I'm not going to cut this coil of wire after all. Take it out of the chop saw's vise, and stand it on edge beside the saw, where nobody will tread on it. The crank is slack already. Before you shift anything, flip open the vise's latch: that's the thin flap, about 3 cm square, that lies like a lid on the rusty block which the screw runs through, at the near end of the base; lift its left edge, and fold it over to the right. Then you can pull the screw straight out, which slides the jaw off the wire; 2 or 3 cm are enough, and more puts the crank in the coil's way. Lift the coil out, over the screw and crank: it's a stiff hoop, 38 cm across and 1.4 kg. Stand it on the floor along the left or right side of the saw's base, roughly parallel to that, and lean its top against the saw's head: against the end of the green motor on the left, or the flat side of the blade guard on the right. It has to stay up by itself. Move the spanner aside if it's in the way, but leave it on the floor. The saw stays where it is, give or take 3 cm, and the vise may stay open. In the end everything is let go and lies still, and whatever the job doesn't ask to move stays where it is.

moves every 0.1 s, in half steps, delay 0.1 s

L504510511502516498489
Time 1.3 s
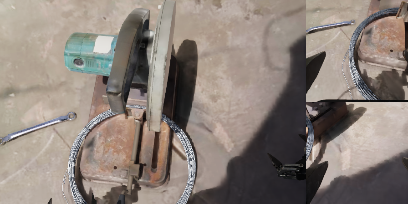C568 R583745321462560571587497549101e636653194 L449744288491558581599501511101e463668143

L508520522505532497489
L497526524504536499480
L500528522502536498486
L501528525505538497479
L499528526505536497486
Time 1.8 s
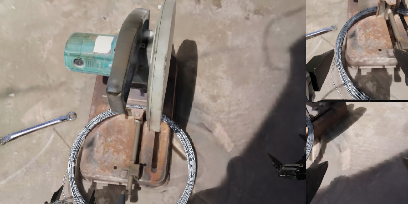C568 R583745321462560571587497549101e636653194 L453748293517554583598497482079e447671148

L497530524504536499480
L503528525504536499486
L502530523503536496479
L503530525503538496486
L501530527505538497480
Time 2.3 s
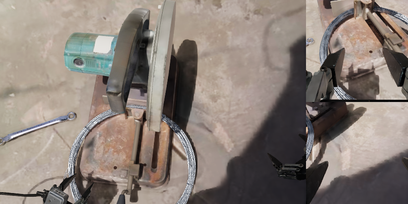C568 R583745321462560571587497549101e636653194 L455754299546549574586496450050e429676163

L501530527505536497486
L499532524502536498480
L501530525502536498486
L501528527505536497480
L501530527505536497486
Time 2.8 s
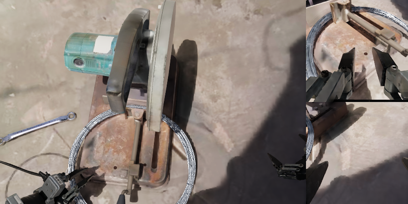C568 R583745321462560571587497549101e636653194 L457760305570544556564496423021e419683185

L509534526503536496482
L520534524503536496488
L533534521503532496500
L537532518503528496500
L533526511502522498500e503502578
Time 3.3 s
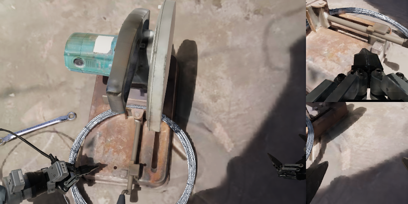C568 R583745321462560571587497549101e636653194 L463767310586540532536499407000e419689211

L525520509500516498500e496494560
L520518502500514500500
L520514502500512500500
L518512502500510500500
L514510503500508498500
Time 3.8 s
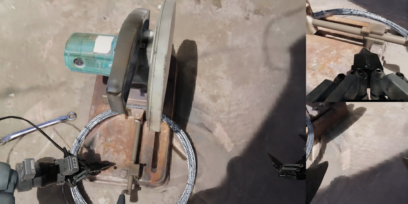C568 R583745321462560571587497549101e636653194 L469771311590538520522500403000e421689225

L514508503500508498500e496492532
L514508503500506500500e492488529
L510512500500508502500
L504508499
L504502503
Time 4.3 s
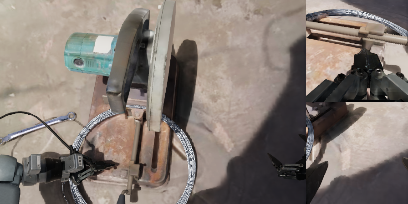C568 R583745321462560571587497549101e636653194 L472773312591538515516500401000e421688231

hold
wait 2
L522508500
L542514504
L547514501
L535510501
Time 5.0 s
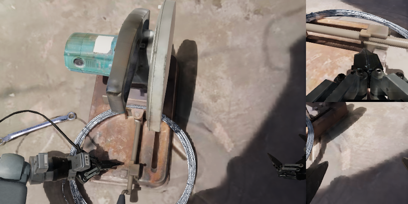C568 R583745321462560571587497549101e636653194 L478774313592537515516500401000e423689233

L520506500
L518504500e493496505
L513502498e489492504
L507500495
L502494500
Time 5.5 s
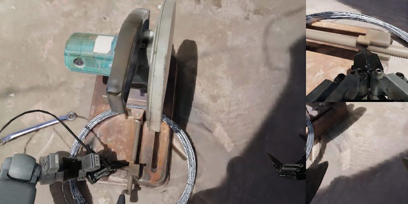C568 R583745321462560571587497549101e636653194 L483776313592537514516500401000e424689233

L502490500
L502486498
L504484499
L511482498
L515480497
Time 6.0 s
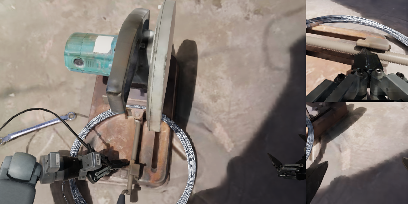C568 R583745321462560571587497549101e636653194 L484773313592538514515500401000e422689230

L520482494e483492484
L520484492e485492485
L523492486
L525496489
L518500489
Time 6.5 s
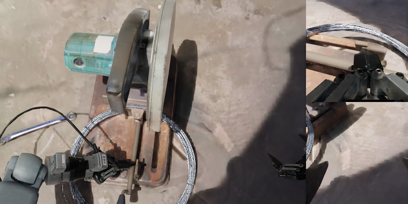C568 R583745321462560571587497549101e636653194 L489769311592537515516500401000e419688227

L512500492
L495496495
L478490498
L474484507493488503514
L478482520489476506508
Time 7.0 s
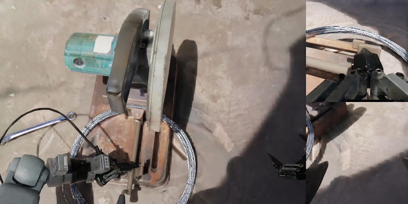C568 R583745321462560571587497549101e636653194 L489768310591538515517499401001e418687224

L487478522487470505513
L490476520485468505507
L492478521484468507513
L494480521484468507509
L498484520485468505511
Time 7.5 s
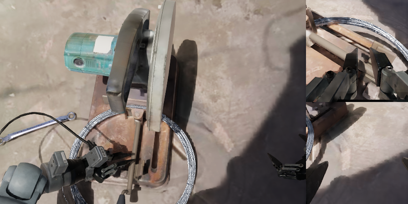C568 R583745321462560571587497549101e636653194 L485764316582547534544487411019e413684213

L496490518484468507507
L498496518484468507506
L502498521485468505500
L506504522485466505500
L510506520484466507500
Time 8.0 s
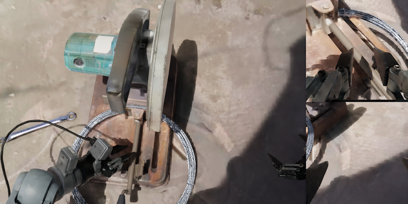C568 R583745321462560571587497549101e636653194 L484764322566558548570478432029e415685205

L511508518482468507500
L508506520485468505500
L504506523485466505506
L504510519483466505506
L507510524485466505506
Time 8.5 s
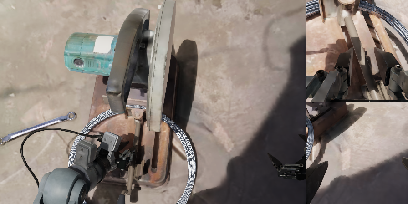C568 R583745321462560571587497549101e636653194 L486768327546570555588474460032e425692202

L507514524484468507500e554528517
L510520522487476504500e533518527
L508524522493486505500
L505528515493488503500
L504524511493490503500e503502525
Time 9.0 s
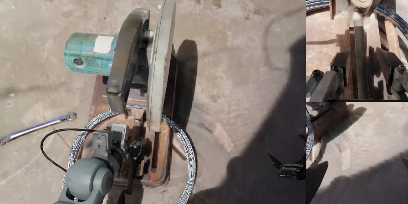C568 R583745321462560571587497549101e636653194 L488772333530577555595475483036e437698206

L502518511495492503500e487496526
L498514510499498504494
L499514506500500502494
L497514505500500502495
L500514508e473488525
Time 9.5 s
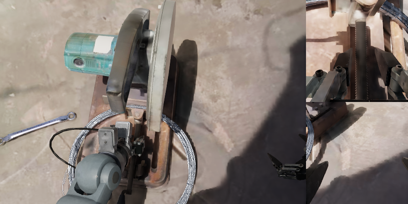C568 R583745321462560571587497549101e636653194 L489776335527579555596476488031e437698211

L503510507e464486527
L493508503500502502470
L496504499500500500470
L498502500500500500481
L504500499500500500487
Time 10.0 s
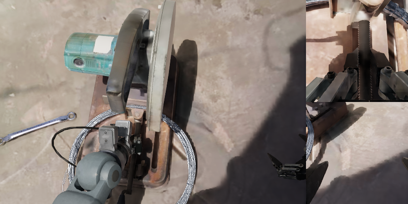C568 R583745321462560571587497549101e636653194 L489778337527579555596476488015e433697215

L504500499500500500486
L504500499500500500486
L504500499
L504500499
L504500499
L504500499
L504500499
L504500499
L504500499
L504500499
L504500499
L504500499
L504500499
L504500499
L504500499
L502500488
L502500480
L502500472e469486490
L500500469e463482493
L500500469
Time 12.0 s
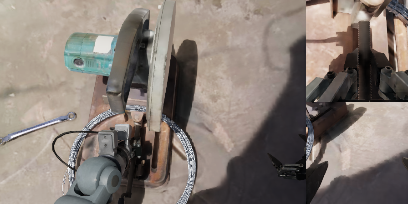C568 R583745321462560571587497549101e636653194 L488778334526579555596476489015e430696213

L502500470
L503500476
L503500484e470482508
L502500490498502500514e471484513
L504500493500504500508
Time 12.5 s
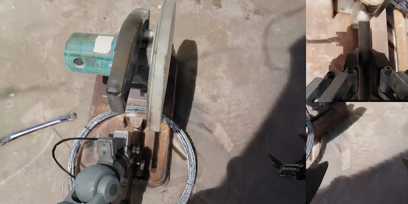C568 R583745321462560571587497549101e636653194 L488778330526579555596476489015e425693212

L503500495500502500506
L496500497
L496500497
hold
L495484493500500500513
L492468488500500500513
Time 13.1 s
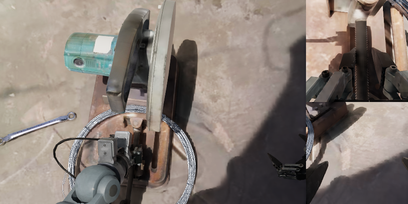C568 R583745321462560571587497549101e636653194 L489778328527579555596475488024e424692212

L497448485502498500512
L503440484502496498506e467478491
L536450485505494495505e480488496
L555462489509494496500
L567474483507494493500
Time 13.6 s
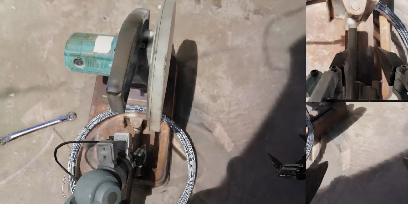C568 R583745321462560571587497549101e636653194 L492767325526577558596474491039e420690210

L565480482505492493500
L566482485507490493500
L566484485507492495500e532518494
L563506480505492495500e534516493
L561524482507490493500
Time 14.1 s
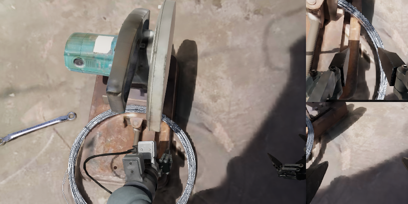C568 R583745321462560571587497549101e636653194 L508762322525572565595470496040e429695206

L547532477503492495500
L540546475501494496500
L536550483505494497500
L540556475502496498500
L522540482
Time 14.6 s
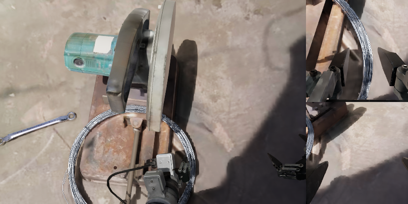C568 R583745321462560571587497549101e636653194 L520770318524567570594465501040e438698203

L518530489502496498500
L516528493502496498500
L522532484500498498500
L514524491
L512520492500498500500
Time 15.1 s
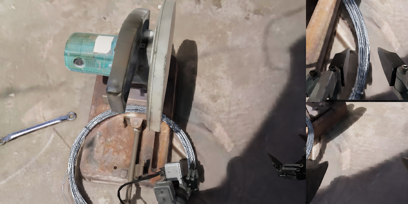C568 R583745321462560571587497549101e636653194 L525777315523566572593464503040e443700202

L509516494
L507514493502498498500
L505514493
L507516493
L509512498
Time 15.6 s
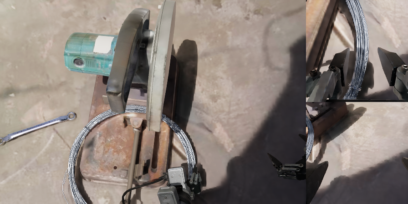C568 R583745321462560571587497549101e636653194 L527781314523565573593463504040e446701202

L504508499
hold
hold
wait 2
L503512515
L505522527
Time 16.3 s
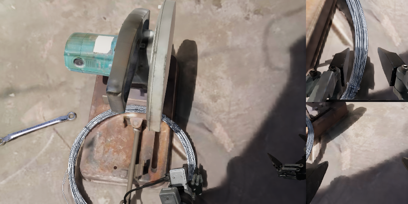C568 R583745321462560571587497549101e636653194 L529782314523565573593463503040e447701203

L500524531
L497522526500496500494
L498518522500496500494
L501514516e501502527
L497512514e495500527
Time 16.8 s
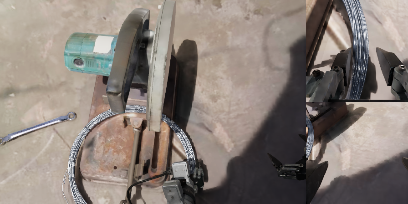C568 R583745321462560571587497549101e636653194 L530787320523564573593462504035e451703207

L498510510
L496512507500500502492
L502510511500500500492
L502510511500500500494
L499508506500500500472
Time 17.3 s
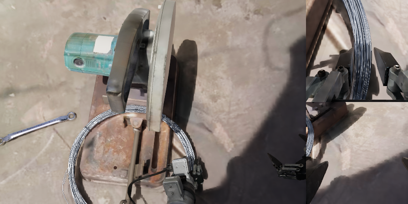C568 R583745321462560571587497549101e636653194 L531789323522564573593463504028e452703212

L497502504500500500473e494498511
L502498500500500500482e492498511
L502498500500502500482
L502498500500502500482
hold
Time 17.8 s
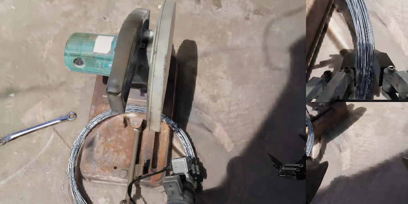C568 R583745321462560571587497549101e636653194 L530790323522564573593463505020e451703213

hold
hold
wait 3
L499472496500500492490
L494444489499502485490
L490426490500502482490
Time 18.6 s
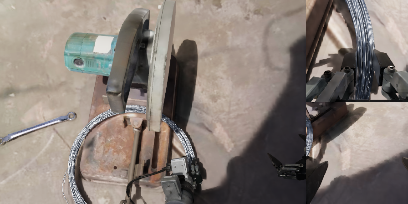C568 R583745321462560571587497549101e636653194 L530787322525565572592461504020e448702212

L487422491500500482490
L483428495501498484490
L480432496501498486490
L472438496497500485490
L465440499495500487490
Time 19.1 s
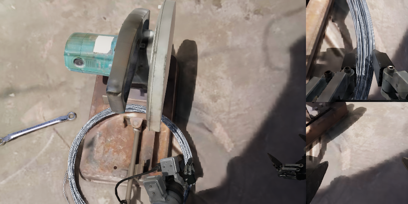C568 R583745321462560571587497549101e636653194 L526771318535562570586448503019e436698206

L455444499492500490490
L449444498490502490490
L440444494486506489490
L432446495485508491490e444464487
L425438499491506494490e447460479
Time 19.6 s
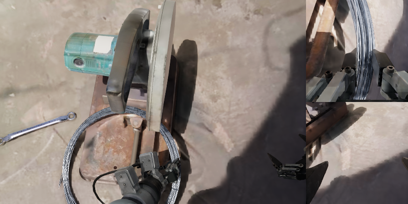C568 R583745321462560571587497549101e636653194 L516760314545566560580440505018e422690202

L422430503497502493490
L417422508502496492490
L412418513502490490490
L414416513502488488490
L414414513505488487490
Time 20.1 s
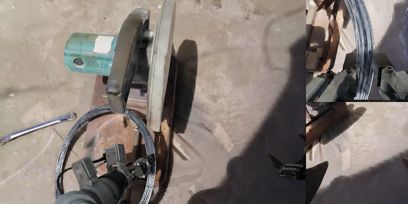C568 R583745321462560571587497549101e636653194 L499742313552563558574433507017e408677196

L408418512505492485490
L404422513505496485490
L400426511505496485490
L400428511505496483490e458410477
L398432510504498480490e463412482
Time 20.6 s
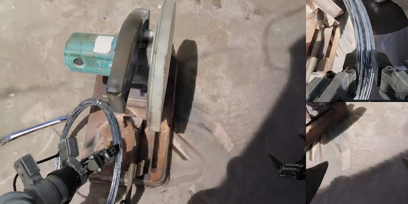C568 R583745321462560571587497549101e636653194 L478722313559553561561421508017e395657190

L396434512504498478490
L393434515506496479490
L393432517506496479490
L399430525507498485490
L404428534505498493490
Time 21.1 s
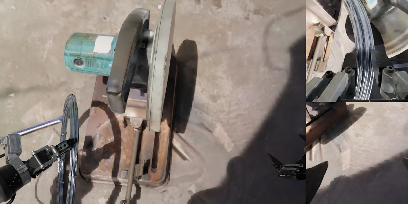C568 R583745321462560571587497549101e636653194 L454708313568540561545411507018e387637188

L407420545507498497490e486454520
L412414552508500500490e490468520
L443436542508498502490
L476464526506498499490
L500478510
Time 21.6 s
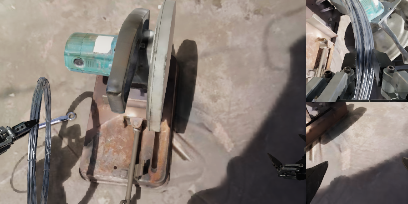C568 R583745321462560571587497549101e636653194 L437697319569539561545411506019e385628191

L500480510
L497476514504498499490
L497476516506498499490
L497476514506498499490
L497474514507498497490
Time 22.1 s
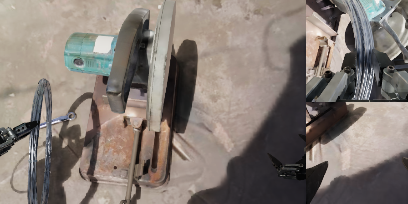C568 R583745321462560571587497549101e636653194 L437697319569539561545411507019e385629191

L499474514505498497490
L499474514505498497490
L499474514507498497490
L499474514507500497490
L499474514506500499490
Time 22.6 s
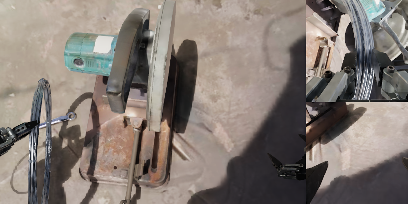C568 R583745321462560571587497549101e636653194 L437697319569539561544411507019e385629191

L497474514
L497474516507498497490
L497476514505498497490
L497474514505498497490
L497474514507498497490
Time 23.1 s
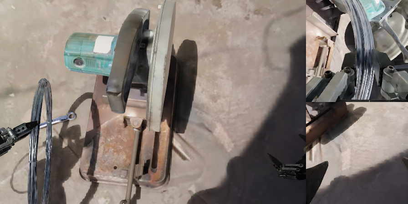C568 R583745321462560571587497549101e636653194 L437697319569539561544411507019e385629191

L497476514
L497476514
L497476514
L497474514
L491472543504500499490
L486468573504504499490
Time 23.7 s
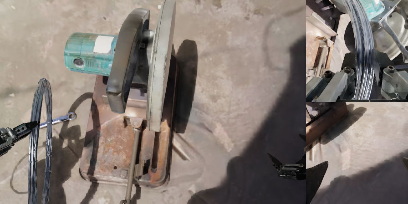C568 R583745321462560571587497549101e636653194 L437697319570539560544411507019e385629193

L480460592509502498490
L472454598509504498490e481470596
L471460602506504499490e482458611
L470462608506504499490e486450622
L467458616508504502490e492444631
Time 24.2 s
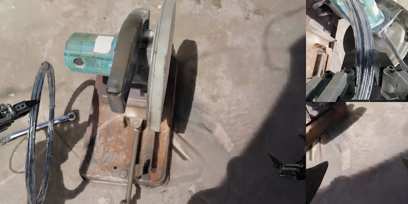C568 R583745321462560571587497549101e636653194 L436697332573538557543410506019e383631207

L464456621508504502490e499440636
L462458617507504504490e509442630
L467464604507502504490
L478474591506500499490
L487482585
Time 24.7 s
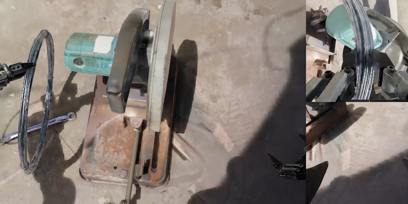C568 R583745321462560571587497549101e636653194 L431695354575539553545411502019e385621236

L493478588507500497490
L490476592506500499490e551476610
L492478592506500499490e564476617
L488486591508500502490
L486494591508500502490
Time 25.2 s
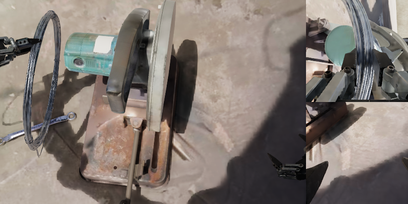C568 R583745321462560571587497549101e636653194 L432697371577538551543410501019e396618262

L485492566506500501490e590506600
L490510539505502507490e551518551
L485524524504500509490
L492528521505498505490
L505518525508498502490e501538496
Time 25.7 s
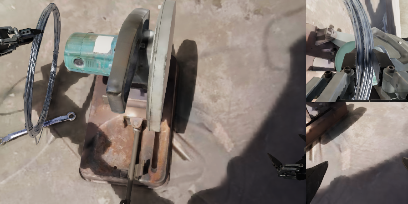C568 R583745321462560571587497549101e636653194 L431705380576541550547412501019e411622279

L522498525508498500490e490514490
L527490518507496497490
L531494506
L532496504
L525496505
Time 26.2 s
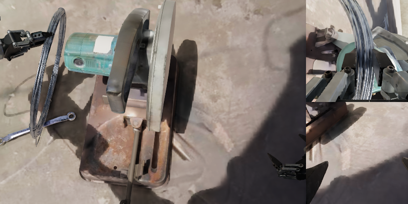C568 R583745321462560571587497549101e636653194 L437709381576540551547412500019e410625278

L513492507e488500489
L509492508e486502487
L508492510
L513494507
L513494507
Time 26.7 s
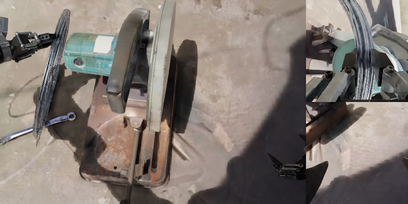C568 R583745321462560571587497549101e636653194 L441710381576540551547412500018e408624276

L511494506
L507494507
L502492509
L496490509
L496490509
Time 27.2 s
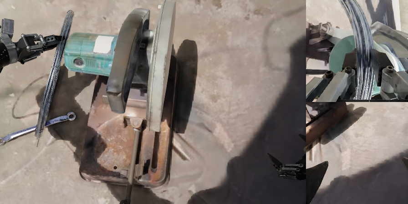C568 R583745321462560571587497549101e636653194 L444710380576540551546411499018e408623276

L496490509
L494490511
L494490511
L494490511
L496490511
L496490511
L494490511
L494490511
L494490511
L496490511
L494492511504498501518
L494496509504498501518
L491498504502498500535
L491508496500500500525
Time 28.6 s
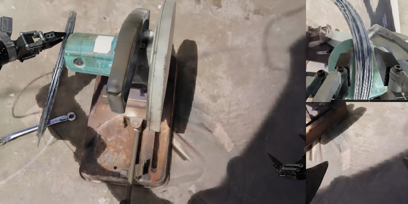C568 R583745321462560571587497549101e636653194 L443709382576539552546411498034e408623276

L484508489500500500534
L478508485500500502524
L466500477500500502531
L457492471500500502521e471492472
L446482465498492502524e453472450
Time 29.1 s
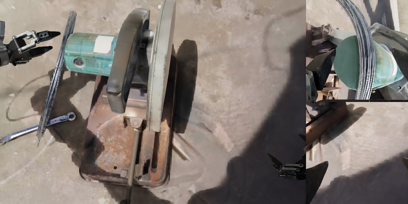C568 R583745321462560571587497549101e636653194 L438709378576539552547412498082e405623273

L446472465500484500515
L458470465500484498508
L484486476498492498500
L473476464498484500500
L450456445500472500500
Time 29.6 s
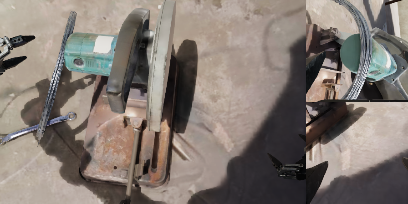C568 R583745321462560571587497549101e636653194 L426703371570539560547412503101e395615261

L464466454500482498500
L508492479
L515502499e497502495
hold
L498504500
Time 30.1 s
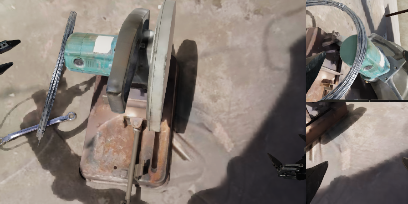C568 R583745321462560571587497549101e636653194 L421697365564538567545411507101e389609249

L498506498
L498506498
hold
hold
hold
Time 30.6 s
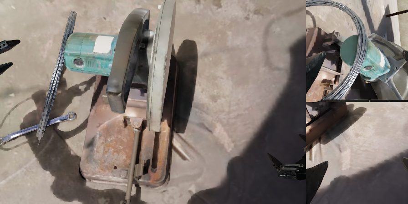C568 R583745321462560571587497549101e636653194 L421698364564538567546411507101e389609248

hold
hold
hold
hold
hold
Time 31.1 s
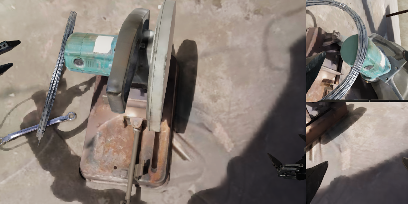C568 R583745321462560571587497549101e636653194 L421698364564539567546411508101e389609248

hold
hold
hold
hold
hold
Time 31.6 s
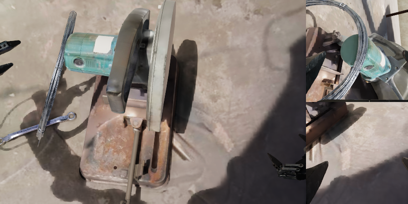C568 R583745321462560571587497549101e636653194 L421698364564539567546411508101e389609248

done
